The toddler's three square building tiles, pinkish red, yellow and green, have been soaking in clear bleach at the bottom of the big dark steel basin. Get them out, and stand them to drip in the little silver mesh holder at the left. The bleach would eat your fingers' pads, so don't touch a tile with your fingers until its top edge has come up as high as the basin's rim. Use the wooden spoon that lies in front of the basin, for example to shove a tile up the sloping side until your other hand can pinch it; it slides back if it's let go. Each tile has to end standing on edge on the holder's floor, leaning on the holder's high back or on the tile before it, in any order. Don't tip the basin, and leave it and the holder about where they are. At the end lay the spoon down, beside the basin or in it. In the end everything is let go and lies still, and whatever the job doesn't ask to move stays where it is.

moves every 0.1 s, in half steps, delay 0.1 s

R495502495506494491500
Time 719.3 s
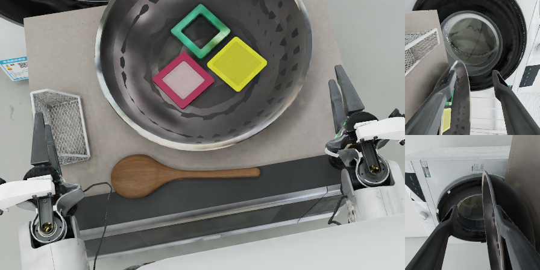C572 R551671327480506598500600494041e562656244 L447668307481504598505400505041e470655226

R491504492510488481500
R483510482517480467500
R476510477525472454500
R474514475526468448494
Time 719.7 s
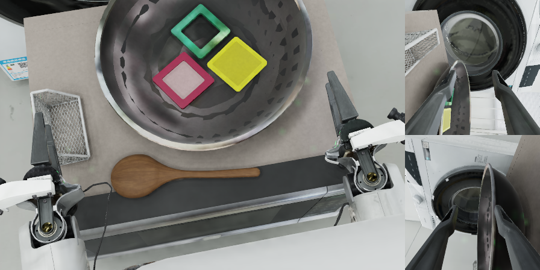C572 R548671325469500595519598507041e564656243 L447668307481504598505400505041e470655226

R476514475526468448494
R475514473528468448494
R475514473528468448500
R474514475526468448500
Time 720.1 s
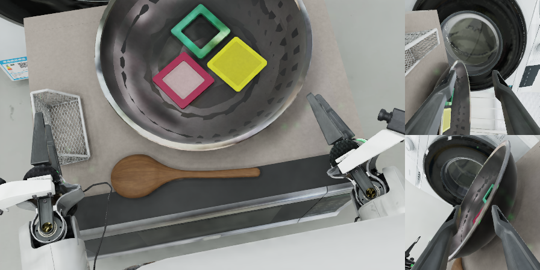C572 R543674320449497586546583531035e569655244 L447668307481504598505400505041e470655226

R476512475528468448500
R474516475528466450494e533486517
R475520473524464452494e535482521
R475524471520460451500
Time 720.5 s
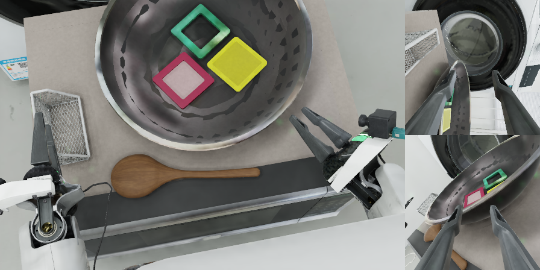C572 R537677314428505569562549561030e575653247 L447668307481504598505400505041e470655226

R475524471519458453500
R473528470517454456500
R473534470512454458500
R475538471508452457500
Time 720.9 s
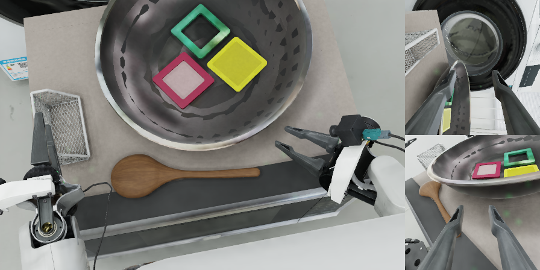C572 R532684307414526545550519584029e578650251 L447668307481504598505400505041e470655226

R475540469506450458500e502478543
R475540469506452458500e495476546
R477540469508452457500
R482530478506462469500
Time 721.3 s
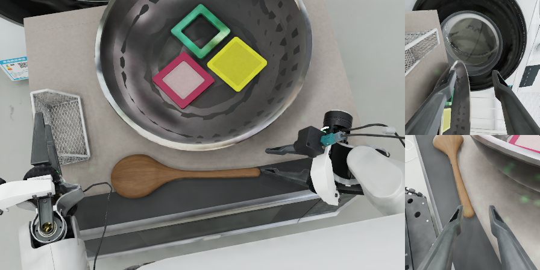C572 R527692300416551515520504598029e577647259 L447668307481504598505400505041e470655226

R487518485504476480500
R493508493502488490500
R496502497e500492510
Re502492509
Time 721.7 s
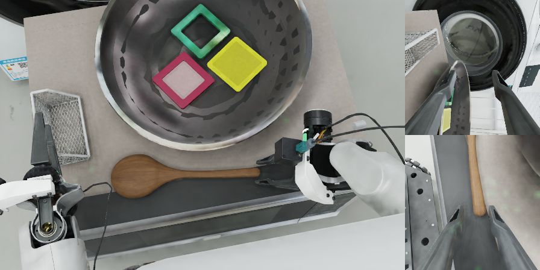C572 R525696297421562504505500600029e575646262 L447668307481504598505400505041e470655226

hold
hold
hold
R496506501500502500500
R491510502500504498500
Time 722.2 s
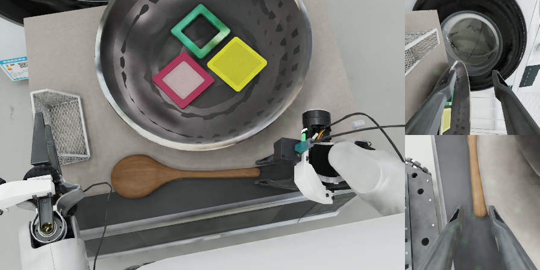C572 R524696297421562504505500600029e574645263 L447668307481504598505400505041e470655226

R483518505499502496500
R478526506499504496500
R481522504
R487518502e473496513
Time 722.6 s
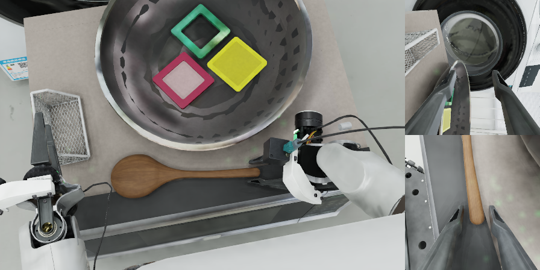C572 R522700298423564506508500600029e569646264 L447668307481504598505400505041e470655226

R494512501e483492513
R498506500
hold
hold
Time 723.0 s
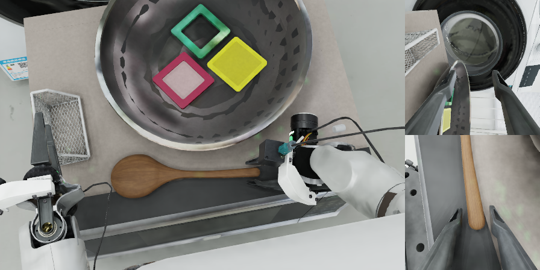C572 R521702298423564506508500600029e565645266 L447668307481504598505400505041e470655226

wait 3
R498502500
R498504500500500498500
R500500500500500500500
R500500500
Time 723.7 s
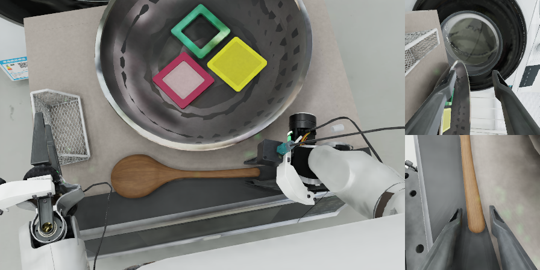C572 R520702299423563506508500600029e564645266 L447668307481504598505400505041e470655226

hold
hold
R500500498500500500472
R500500498500500500472
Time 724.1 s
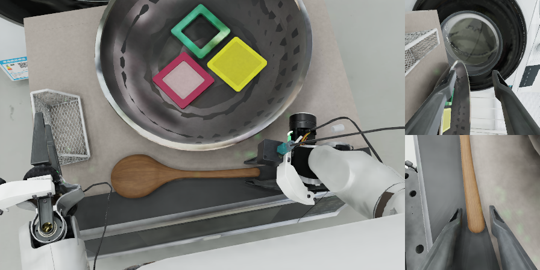C572 R520702299423563506508500600022e564645266 L447668307481504598505400505041e470655226

R502500500500500500485
R502500500500500500485
R502502500500500500485
hold
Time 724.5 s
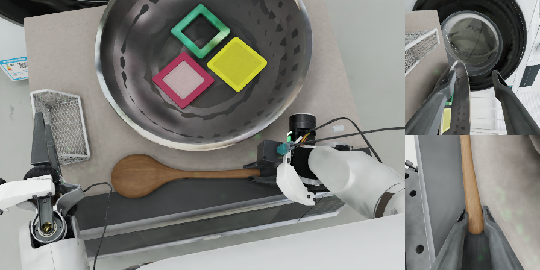C572 R520702298423563506508500600016e565645266 L447668307481504598505400505041e470655226

hold
hold
hold
R507492495502498500490 L504500501497502504500
R516484491506494503490 L510500502495504507500
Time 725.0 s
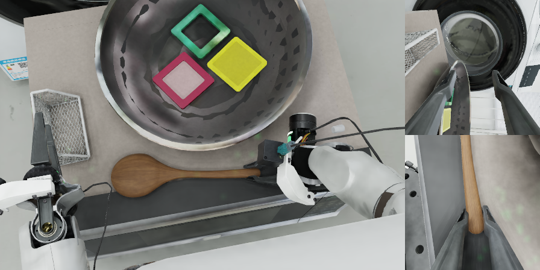C572 R520702298423563506507500600016e566645265 L447668307481504598505400505041e470655226

R531466486511490508490 L517500505487508514500
R539452479517486509490 L523500506482510519500
R539438489524490505490 L525498507484510521500
R535428500528496503490 L525500507483510523500e478498496
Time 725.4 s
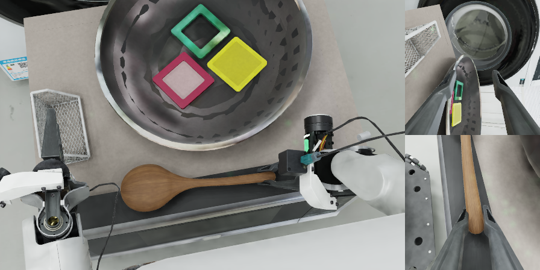C572 R526694295419559506500490599016e579642264 L451668308486512598516402514041e469655225

R528416513535504500490e569448493 L525500507481510523500e474496497
R524412521538510495490e558446493 L525500507481512523500
R521422539535518488490 L525500507484512521500
R520432555534524484490 L525502507484512521500
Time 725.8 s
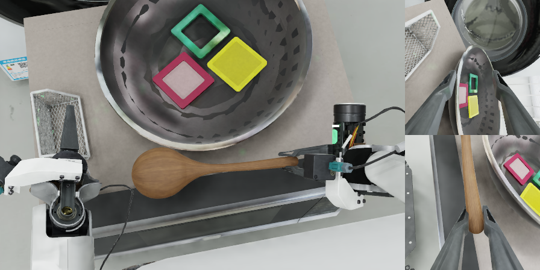C572 R532678299422558524503465594016e592633262 L456668309491524597533409526041e466655225

R517442570530528479490 L525502507482510521500
R519452583527534477490 L525504507482510521500
R515460582525528474490 L527506509484512521493
R514468578522520472490 L527506509483512523493
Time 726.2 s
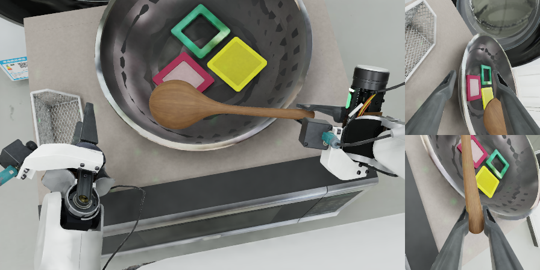C572 R536668314441562552514445582016e592629264 L462669311493536593549420534040e464654227

R512478574519510465490 L525508507481512523492
R511486569514504460490 L525508507482512521495
R510490565512500458490 L525510509482510521494
R510490563512496458490 L525510509482510521500
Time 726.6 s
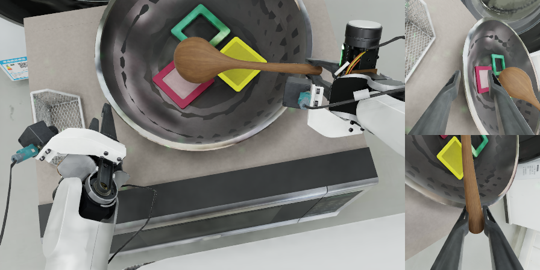C572 R539664329463568563502433574016e586627271 L467671312494547588564434540030e463653231

R507492546508496467490 L517506505487508516500
R504494531504498478490 L511502504492506511500
R501496515502500490490 L506502501497504506500e512502502
R499496504 Le511504498
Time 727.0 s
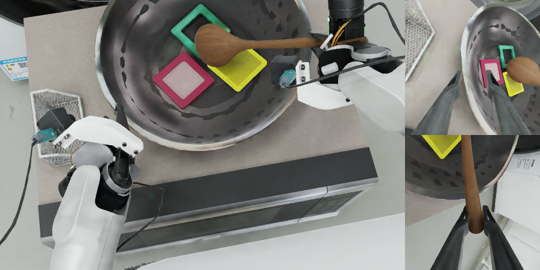C572 R541663337477571566486430570016e579625276 L470672313494554584572444541028e463651234

hold
hold
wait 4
R500506500
R498512498
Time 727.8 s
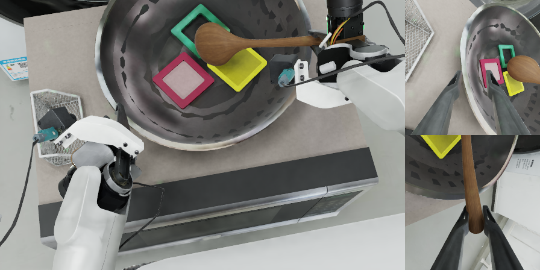C572 R541663338477571566486430570016e579625276 L470673313494554584573444541028e464652234

R499522496
R497528493
R499522496
R500514498
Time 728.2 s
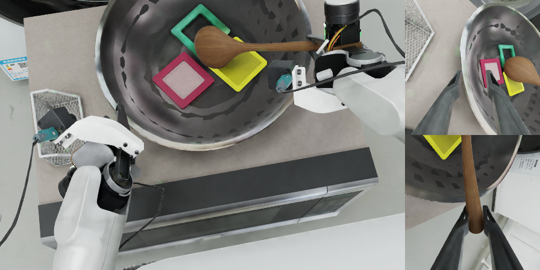C572 R541667337477571567486430570016e578627276 L470673313494554584572444541028e464652234

R497512495495500503490
R491514492488502508490
R486520489479504514490
R484526487474504521490
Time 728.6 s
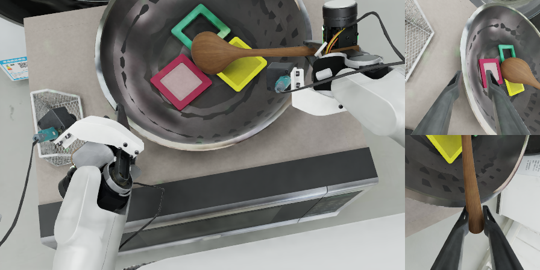C572 R540669336475574563490434574016e577628276 L470673313494554584572444541028e464652234

R482530488471502523490
R481530490470502521490
R485522493477500514490
R489514496486500511490
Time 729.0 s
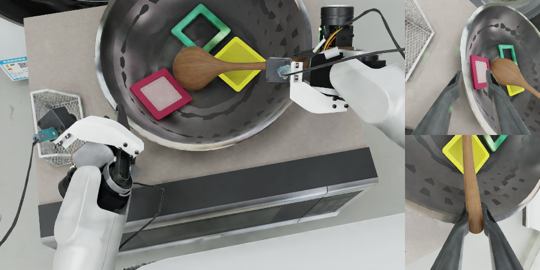C572 R536675334464581547500450586016e573629276 L470673313494554584572444541028e464652234

R494508497493500507490
R496504497e497490506
Re499490504
hold
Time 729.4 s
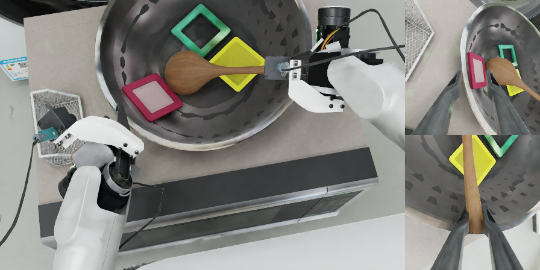C572 R535676333460581543503454589015e571629277 L470673313494554584572444541028e464652234

hold
hold
R499500496
R497502493
R487506485497500504490
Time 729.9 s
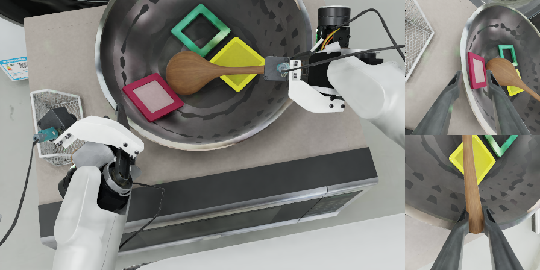C572 R535676333461581543502454589015e571628277 L470673313494554584572444541028e464652234

R476510479495502507490
R470508476492502511490
R468504476491502513490
R468498478490502512490
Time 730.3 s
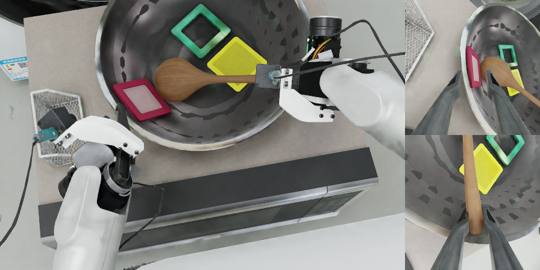C572 R530678329457581541506458590015e572630276 L470673313494554584572444541028e464652234

R468496476489502514490
R475496481492500511490
R484496487495500507490e501490504
R491498494e501488506
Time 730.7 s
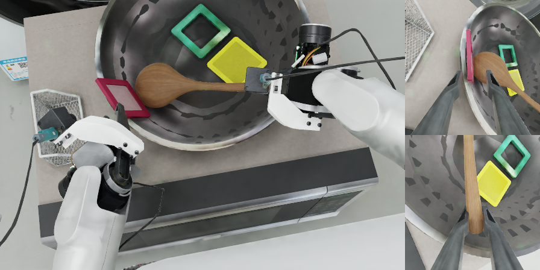C572 R525677325451579537510464593015e572631276 L470673313494554584572444541028e464652234

hold
hold
hold
hold
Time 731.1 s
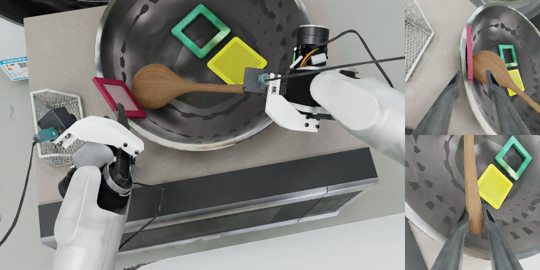C572 R524677324450579536511465593015e572630276 L470673313494554584572444541028e464652234

L504508499502492502500
L511516496501484504500
L513524507502484502494
L509528518502488502494
L502518521502494502495
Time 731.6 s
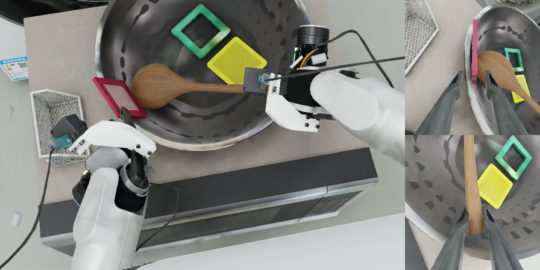C572 R524677324450579536511465593015e572630276 L472677314484553583569446548024e469653235

L499510518
L498502510502500500478
L501498504502500498479
L502496502500500498492
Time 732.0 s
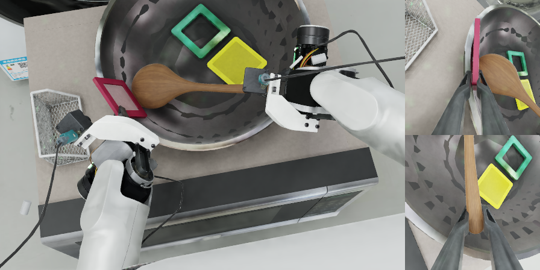C572 R524677324450579536511465593015e572630276 L472679316482552583569446548007e471651238

L502498500500500500494
L502498502500500500494
L502498502502500500494
hold
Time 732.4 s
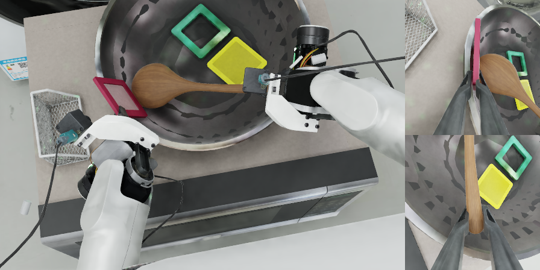C572 R524677324450579536511465593015e572630276 L472679316482552583569446549006e471651238

hold
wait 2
L498482502
L496468501500502500494
R508492512507500493490 L487444502502508502494
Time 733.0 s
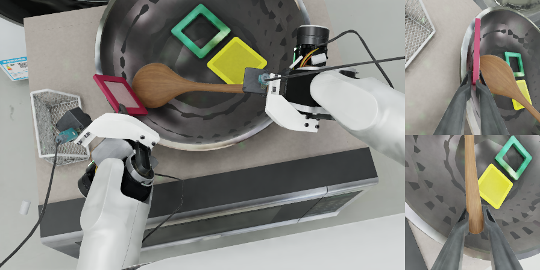C572 R524677324450579536511465593015e572629277 L472677317482552584569446548006e470651238

R518484522515500487490 L483426503501512504494
R532470545529500475490 L456444494497518518494
R543462561541498465490 L434470481491526527494
R548458568546500464490 L408500468485532538494e424482469
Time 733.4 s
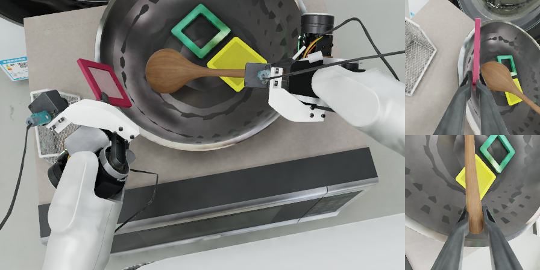C572 R528672331460578548504449586015e572627278 L466666316488553584578452541006e461649236

R550460569546500464490 L395518464481536545494e429476464
R550462569546500462490 L413522467483526533494
R546466566544500464490 L439514478488516522494
R534476547532498473490 L472508488494508511494
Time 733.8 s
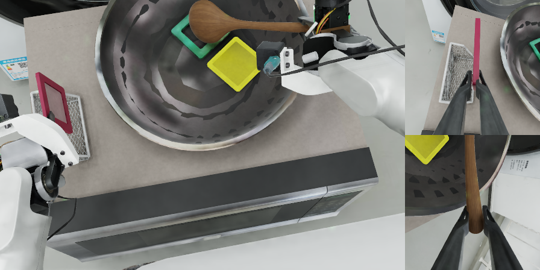C572 R539664345480566573486425564015e571623280 L448668310492559580594478525006e448645231

R523484531522500482490 L491502496
R509492516510500492490
R501498504
hold
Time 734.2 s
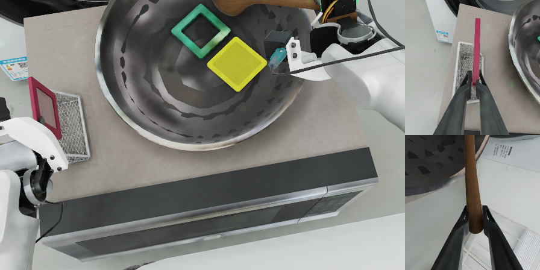C572 R543661351487558581477419554015e568622280 L446669309492560579595481524006e446644230

hold
hold
R502502500 L500512498
R502506498 L498524498
R500514498 L499548496
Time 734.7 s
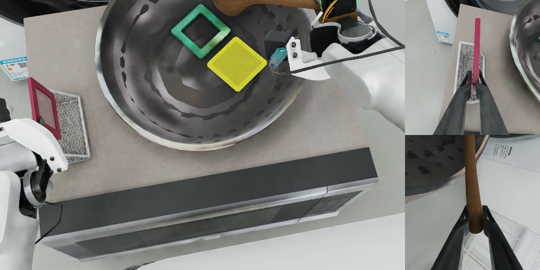C572 R543661351487558581477419554015e568622280 L445670308492560579595482524006e446644230

R500518498 L497564495
R501520496 L497562493
R501520496 L495550495
R498516498 L498532498
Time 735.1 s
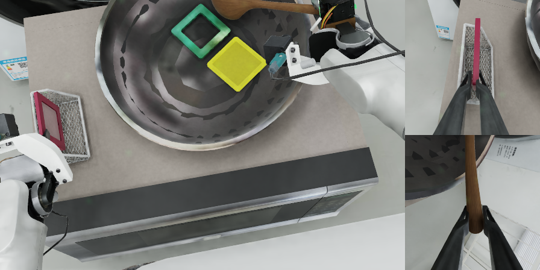C572 R543665351487557581477419554015e567624280 L444682307492560579595482524006e449646231

R498510498 L502516500
R500506498 L502504502
hold
hold
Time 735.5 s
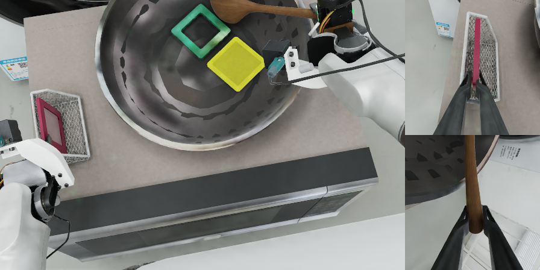C572 R543666350487558581477419554015e566625280 L444685307492561579595482524006e450647231

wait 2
R493504497 L504500501500500502514
R485508491497500504490 L504500501500500502508
R477512483487500514490
R476516479480504521490
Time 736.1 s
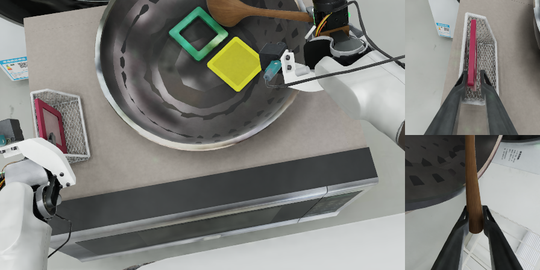C572 R541668349485559579479420556015e566625280 L444685307491560579596483524015e450647231

R481516474473506523490 L499494494
R483516470467506524490 L494488487
R488516469467506524490 L485478473
R484518464467504524490 L482468466500498498500
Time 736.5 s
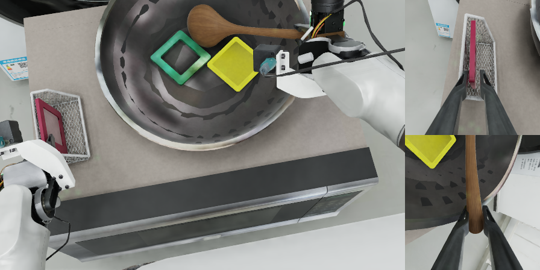C572 R537671344478570568492429570015e567626279 L445683307492560579596482523014e450647230

R483520462465500524490 L508470479502494488500
R479520461465498522490 L536476495503490482500
R483516470475498516490 L569482513507488473506
R486510479484498509490 L587486527509486465506
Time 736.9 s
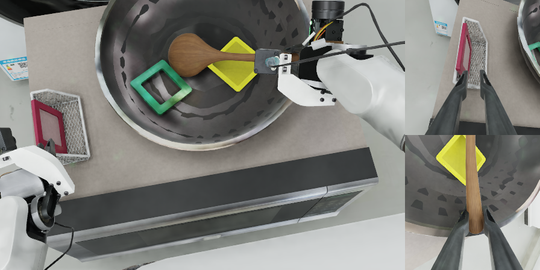C572 R533675336466580549503449586015e568627279 L447677303493560580593476527014e448647225

R492504490491500504490 L596486533509484463508
R496500497 L596484533509484465505
L573488524507490473500
L548492517506494481500
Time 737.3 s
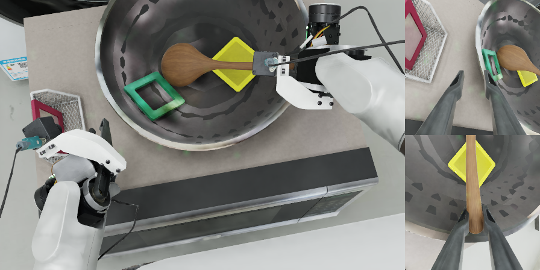C572 R532677334463582543505456590015e568628279 L467674309499555583579450535023e460652229

L521498508504496491500e528506505
L506500501e516504499
hold
hold
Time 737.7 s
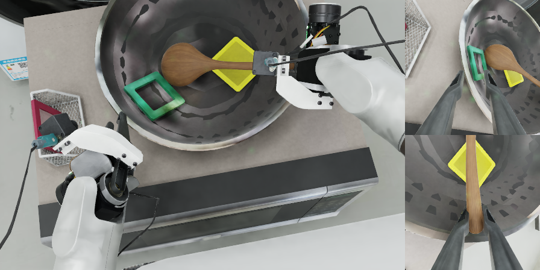C572 R532676334463582543505456590015e568628278 L472673311500553585575444535023e465653231

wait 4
R501500496504498499490 L500500502500498500500
R503500493508496500490 L499500504502496502500
R511502484513494498490 L497500506504492503500
R513502476515492495490 L497500507506490503500
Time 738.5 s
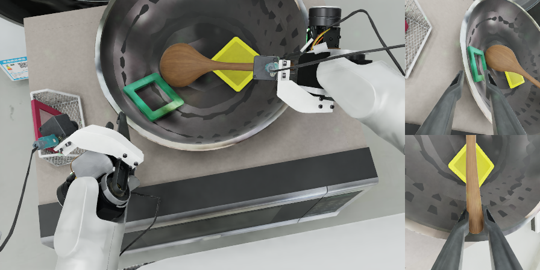C572 R532676333462581545504453588015e570628278 L472674311499553585575444536024e466653231

R495508473502494502490 L496500509506488503500
R475512473488498512490 L496502509506488503500
R462506474480500519490 L498500508508488502500
R460500476476498520490 L498500508508490502500
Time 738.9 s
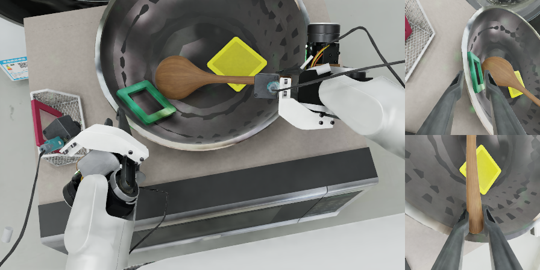C572 R529677327457579543503454589015e574629276 L471674313490549587573444540024e469654232

R470496484483498515490 L499502506504492503500
R479494492490498510490 L497500506502494502500
R491496496495500505490
hold
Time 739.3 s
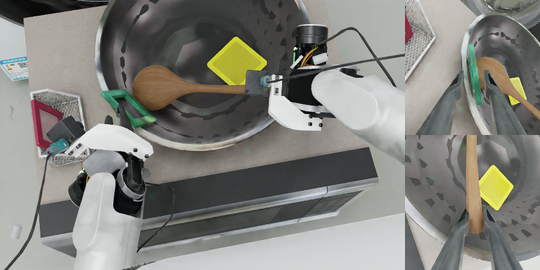C572 R524677324449579533506464593015e572630277 L471674314485547587571444542024e471654233

hold
hold
hold
L502502502496490499500
L503506507490482500500
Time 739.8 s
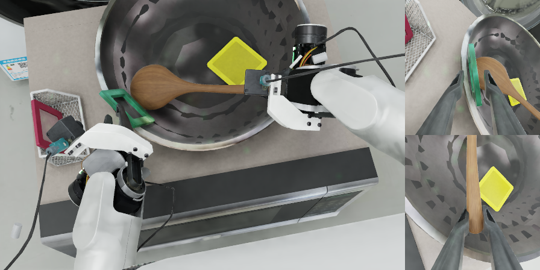C572 R524676324448579533506465593015e572630277 L470674314483547587571444544024e471653234

L503510517488478500500
L499516526488476500500
L497514526492488498496
L496510522
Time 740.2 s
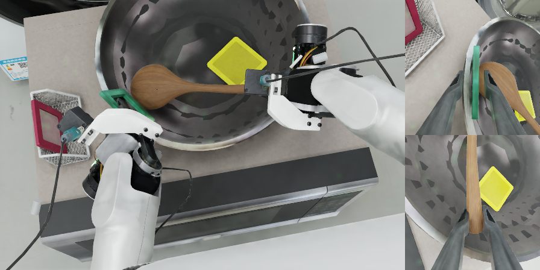C572 R524676324448579533506465593015e572630277 L470677317471553579563449558024e476651239

L496504511500500500477
L499500504502500500479
L500500500500500500492
L500500498500500500494
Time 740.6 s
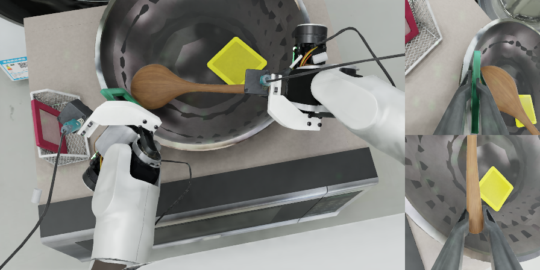C572 R524676324448579533506465593015e572630277 L470678319470554579563449559007e476649242

L502500500500500500494
L502502500500500500494
hold
hold
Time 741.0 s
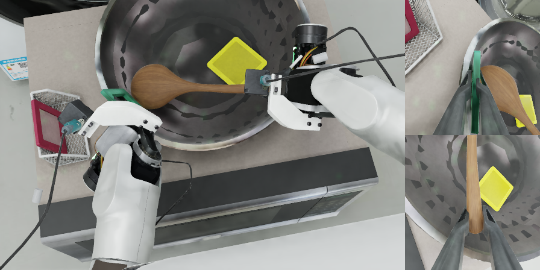C572 R524676324448579533506465593015e572630277 L470678319470554579563449559007e476649242

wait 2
L500484500498504500494
L498470502498506500494
R513492509505498493490 L491446504496512501494
R527482517511496486490 L489426504493516503494
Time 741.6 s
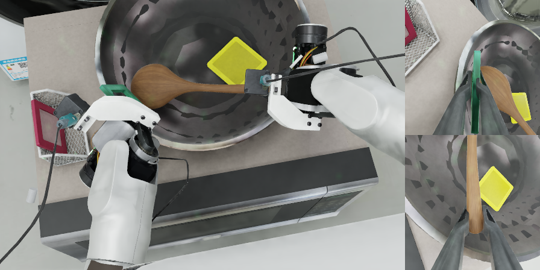C572 R524676324449579534506464593015e572629277 L470673320474556579564449557007e474649242

R555464533521494474490 L461444503492528511494
R573452543530492463490 L439476499485538513494
R582446548532490459490 L405506494481546527494
R584446549532490459490 L392524491480552531494
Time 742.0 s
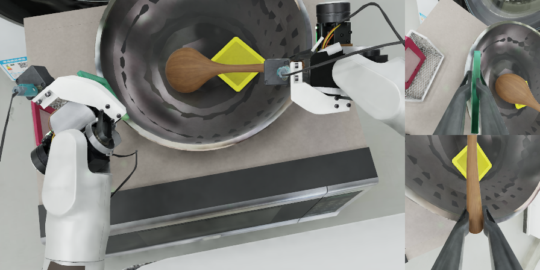C572 R536668332464582545492449586015e577623277 L461665320489561578581460543007e465648242

R584448551534490460490e522452502 L410526489481538525494
R584450551534490460490e518454501 L438516492487526516494
R566462539526494468490 L474508497495514507494
R544476525518498479490 L490500498
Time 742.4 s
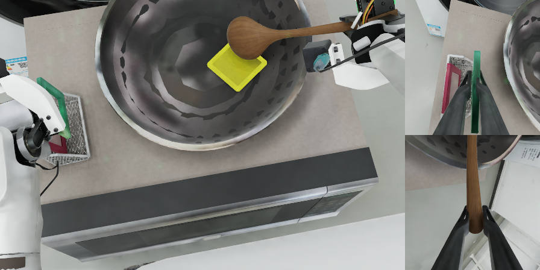C572 R551659341481577561471437572015e581615278 L446669319499568573594476524007e453642243

R520490512508498489490
R507496503
hold
hold
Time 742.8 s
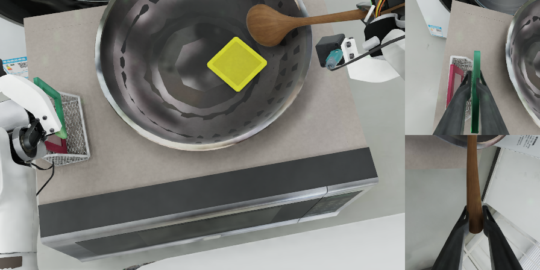C572 R557656344487574566464434566015e582614278 L445669318499568573595477523007e452642243

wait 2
R502504500 L498514500
R502506500 L498524498
R500512500 L499544496
R500518498 L495562495500500498494
R500520498 L495560495
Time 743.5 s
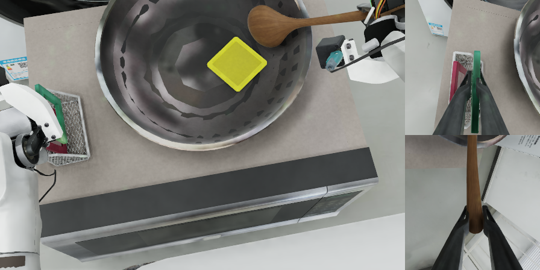C572 R557657344488574567464434566015e582614278 L444674318499568573595477523007e453642243

R500520498 L496546499
R498516498 L500528502
R500510498 L504512503
R500506500 L504504503
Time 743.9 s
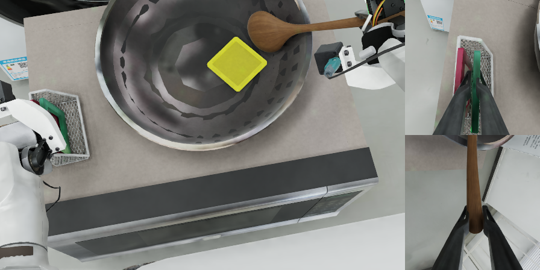C572 R557660343487574566464434566015e581615278 L443685317499569573594477524007e456641246

Re495492503
Re497492504
hold
hold
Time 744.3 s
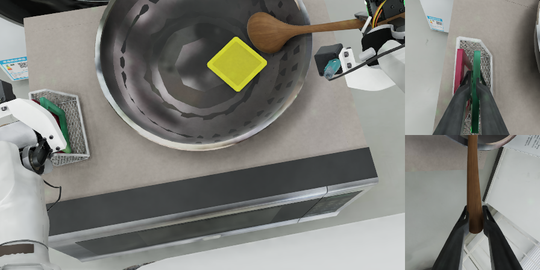C572 R558661343488574566464434566015e581615278 L443685317499568573594477524007e456641247

hold
R493502495500500502490 L504500501500500500514
R490506488 L504500501500500500508
R482512478497500507490
R475518471493500513490
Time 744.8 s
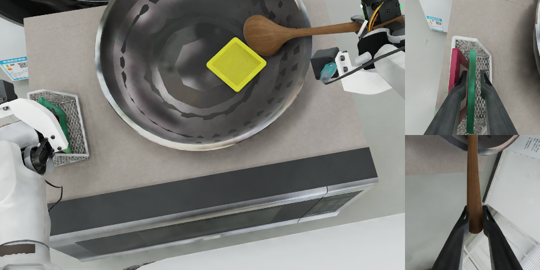C572 R556662342486574566465434567015e581615278 L443685318499568573594477523015e456641246

R468520474486504518490 L498490491
R463522479482506521490 L495482485
R458522484480506521490 L491470472503496496500
R460524484478506518490 L497458465503496494500
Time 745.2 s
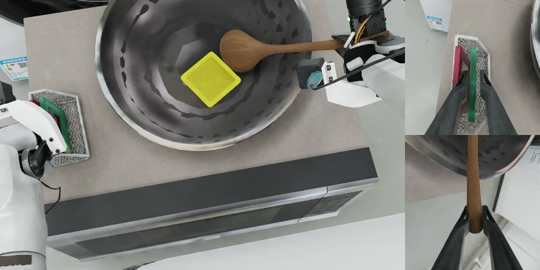C572 R549666337478578559475438574015e581617277 L444682315499568573594476523015e455644242

R458522484480504519490 L537468475509484485504
R458522484480502519490 L580476489517472477500
R458522486478502518490 L613484497520470469508
R460522486479502516490 L618486502521468467506
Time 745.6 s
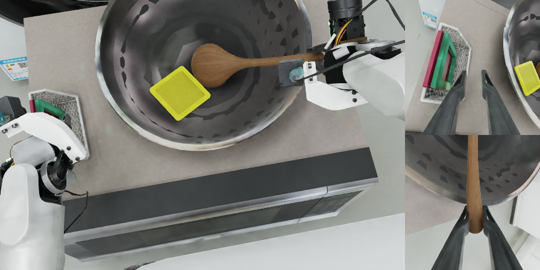C572 R540671334469583547486447584015e576620279 L454675311496562578586462534019e458650234

R469516490486500511490 L591490501515476474505
R479512494490500508490 L563492500510484481500
R489506496495500505490 L526496501506492491500
R496502497e497492504 L508500500
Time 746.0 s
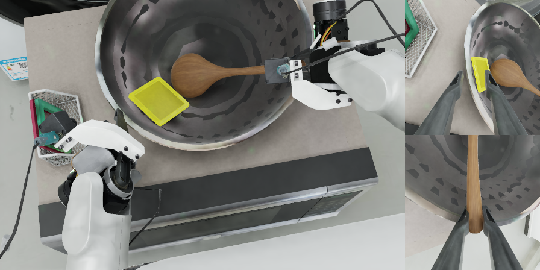C572 R535674332463584539490455588015e572622280 L471673312493555583573446542025e471654232

Re499492504 L498500500
hold
hold
hold
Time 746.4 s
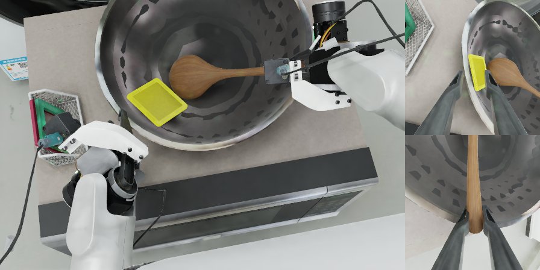C572 R535674332462584538490455589015e572621280 L472674312493555583572445542025e472654232

R496498499504498499490
R496498501506496499490
R494498501511494498490
R492498500515492499490
R487504491507496503490
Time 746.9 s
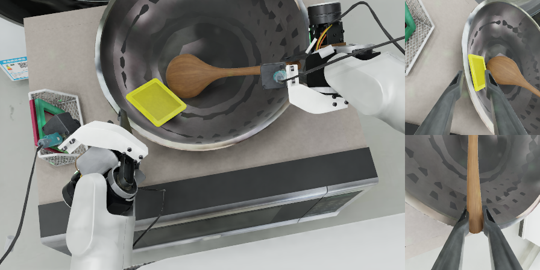C572 R533673332461582542486449585015e572621280 L472674312493555583572445542025e472654232

R485512483498502508490
R481514474490504512490
R479512470487506516490
R477508471484508519490
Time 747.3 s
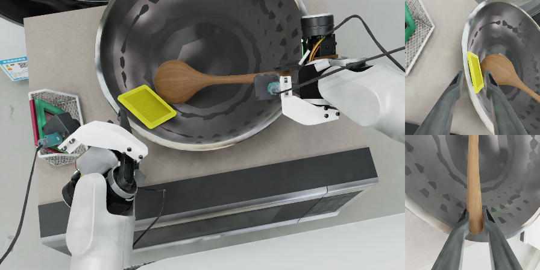C572 R530675328456580541490450586015e573623279 L471674312493555584572445542025e472654232

R477506471482508521490
R484504479487504516490
R491502484492502509490
R496500491495502505490
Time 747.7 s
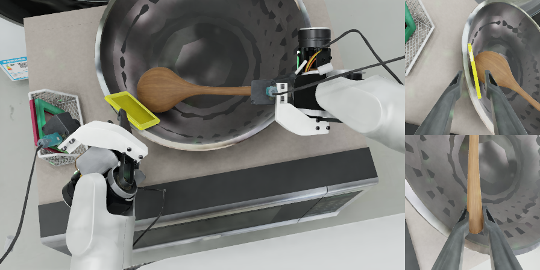C572 R526676323448578535500459591015e574625278 L471674312493555584572445542025e472654232

hold
hold
hold
L502502502493496497500
L504504503487492493500
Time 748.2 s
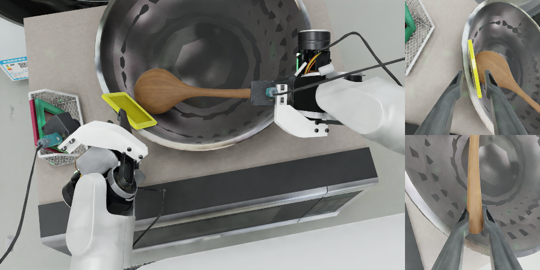C572 R525676322447578534501460592015e574625278 L471674312493555583572445543025e472654232

L509508508478488488500
L510514510470482484500
L508516520480488490500
L506520523491494494500
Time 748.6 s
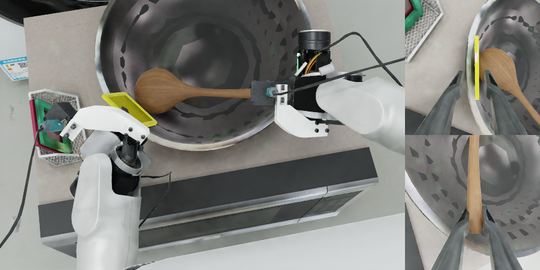C572 R525676322447578534501460592015e575625278 L472676313490569572562448558025e474652238

L503516519496498497495
L504512513498500498495
L501508506500500498477
L502502502500500500479
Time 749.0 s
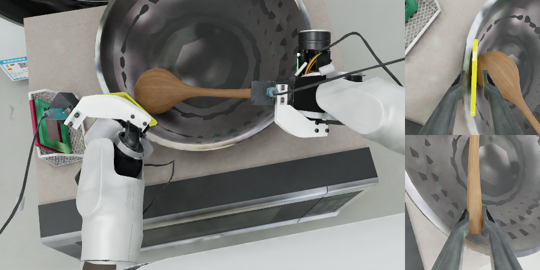C572 R525676322447578534501460592015e575625278 L472679317490571570560448561014e475649242

L502502500498500500492
hold
L504502499
L504500499
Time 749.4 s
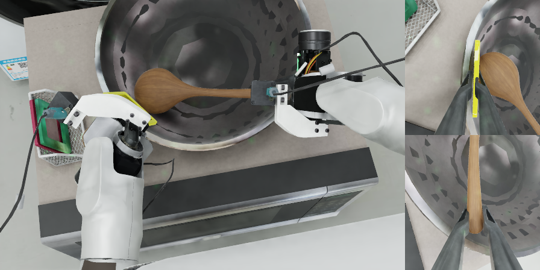C572 R525676322447578534501460592015e575625278 L472679317490571570560448561005e475649242

L504502499
hold
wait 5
L500484500500504500496
L498468502500508500496
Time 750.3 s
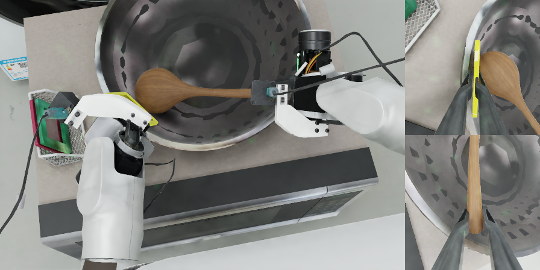C572 R525676322447578534501460592015e575625278 L473679317491571570560448561005e475649243

R512492492495500507490 L489442502502516502496
R523482484489500514490 L487422504501522504496
R545472466481502525490 L459440502493530513496
R555466447473500534490 L437466500488536518496
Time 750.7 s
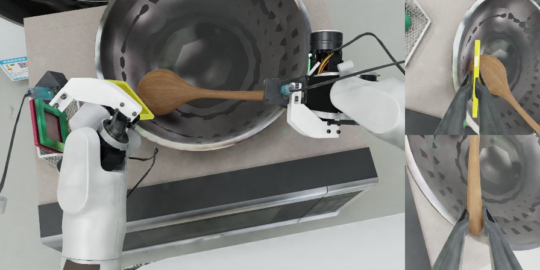C572 R529673319441575529504466594015e580624276 L471668317500572569569450552005e469648243

R543486425474498528490 L407500496481542527496
R522504408480496519490 L391524495476550532496e437458519
R511512398481494515490 L407522494481536527496e460464519
R509514398481494513490 L438512496489522516496
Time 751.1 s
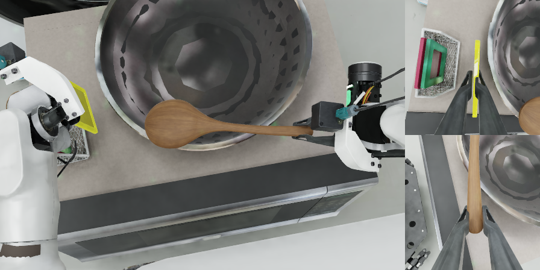C572 R535671303427567516506484598015e592621268 L453669316506582557591472531005e457641247

R506514424486494510490 L470506498495512507496
R506510448491496506490 L488498500
R503504476
R502502492
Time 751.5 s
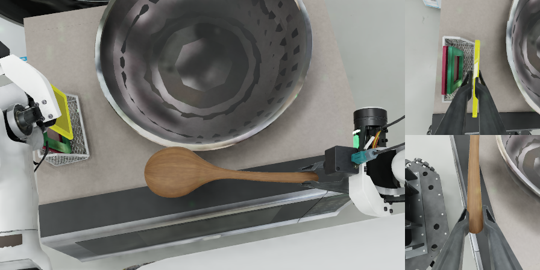C572 R536673289422563508504493600015e597621263 L448670316507584553594477525005e454638248

hold
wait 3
R499516496 L498512502
R497530493498500502490 L496522501
R492556490493498503490 L494544499500498498496
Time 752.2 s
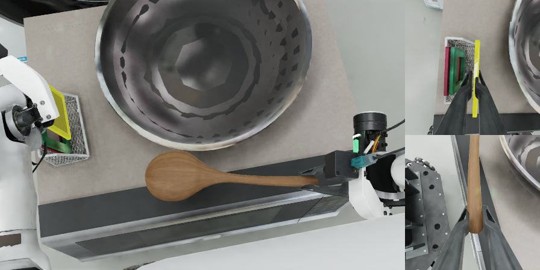C572 R536675288422562507504493600015e596622263 L447671316506584553594477525005e454638248

R487576491493498505490 L492560498
R484576507 L494558497
R485568528 L498544498
R484560542 L500526500
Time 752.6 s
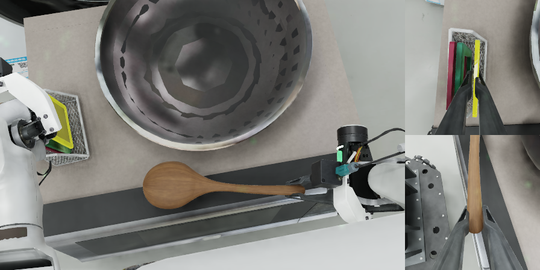C572 R534687288421561505503496600015e590630266 L445681316506584554594477526005e456637250

R483558548 L502514500
R487546538 L504504503
R489534526 L504502501
R495522515
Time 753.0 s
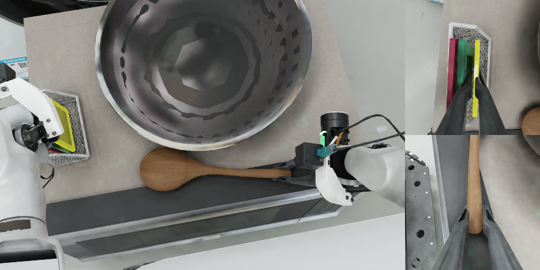C572 R532698297420560505503496600015e575639269 L445685316506584554594476526005e457636252

R495512505
R498506500
hold
hold
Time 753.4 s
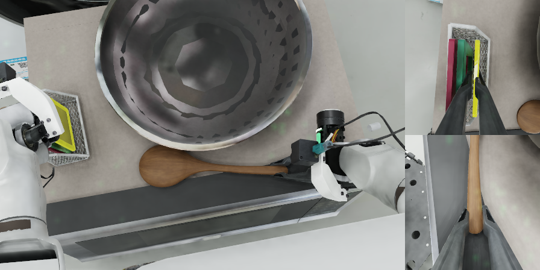C572 R531701299420560505503496600015e568642268 L445685316506584554594476526005e457636252

hold
hold
R500500500500500500514 L502500500500500500514
R500500500500500500512 L502500500500500500508
R500500500500500500510
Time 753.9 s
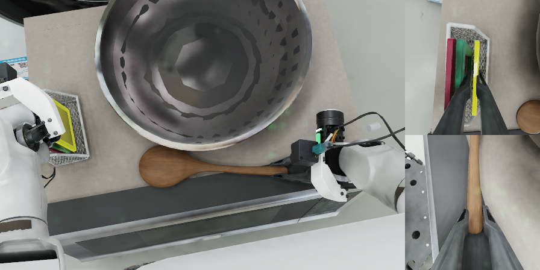C572 R531702299420560505503496600016e568642268 L445685316506584554594477526007e457636252

hold
R506490499 L497492495
R515478499 L494482491
R529446499 L482464478
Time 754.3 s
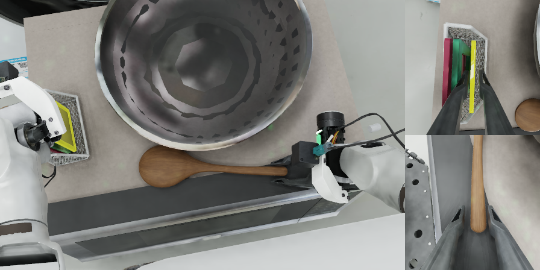C572 R531701298421561504503497600025e570642268 L446684316507584554594477525013e457637252

R538424493 L479450470
R536430493 L488432467
R526446493 L500416469
R513470496 L502430478
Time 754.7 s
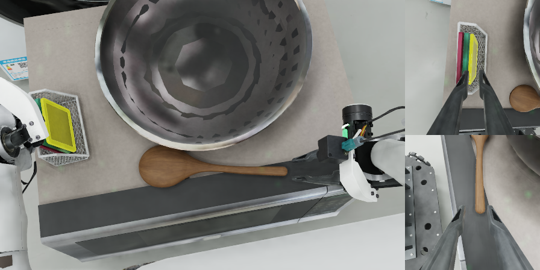C572 R538688296421561504503497600025e586631268 L444671310507584553594477525013e451641243

R504488503 L503450484
R499496504e496492509 L502474492
R499496504e496492509 L496492497
hold
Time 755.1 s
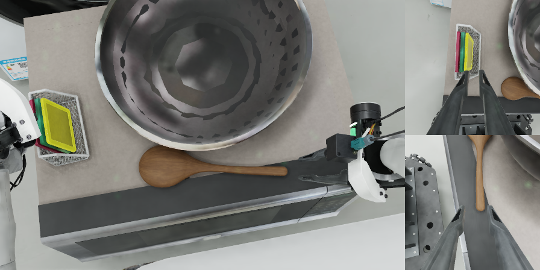C572 R539686296421561505503497600025e589628268 L445663307506584554594477525013e448641240

hold
hold
hold
hold
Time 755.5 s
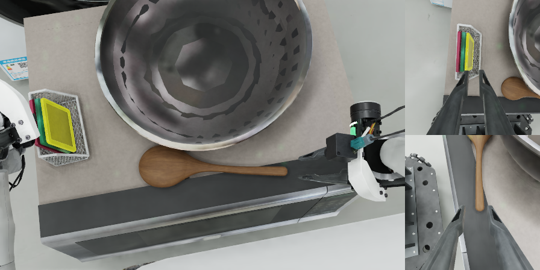C572 R539686296421561505503497600025e589628268 L444663307506584554594477525013e448641240

hold
hold
hold
hold
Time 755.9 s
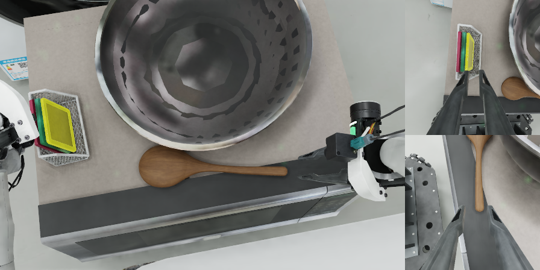C572 R539686296421561505503497600025e589628268 L444662307506584554594477526013e448641240

hold
hold
hold
hold
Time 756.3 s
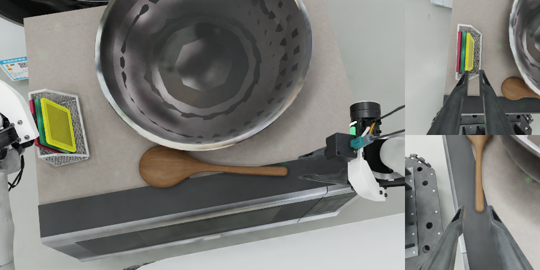C572 R539686296421561505503496600025e589628268 L444662307506584554594477526013e448641240

done
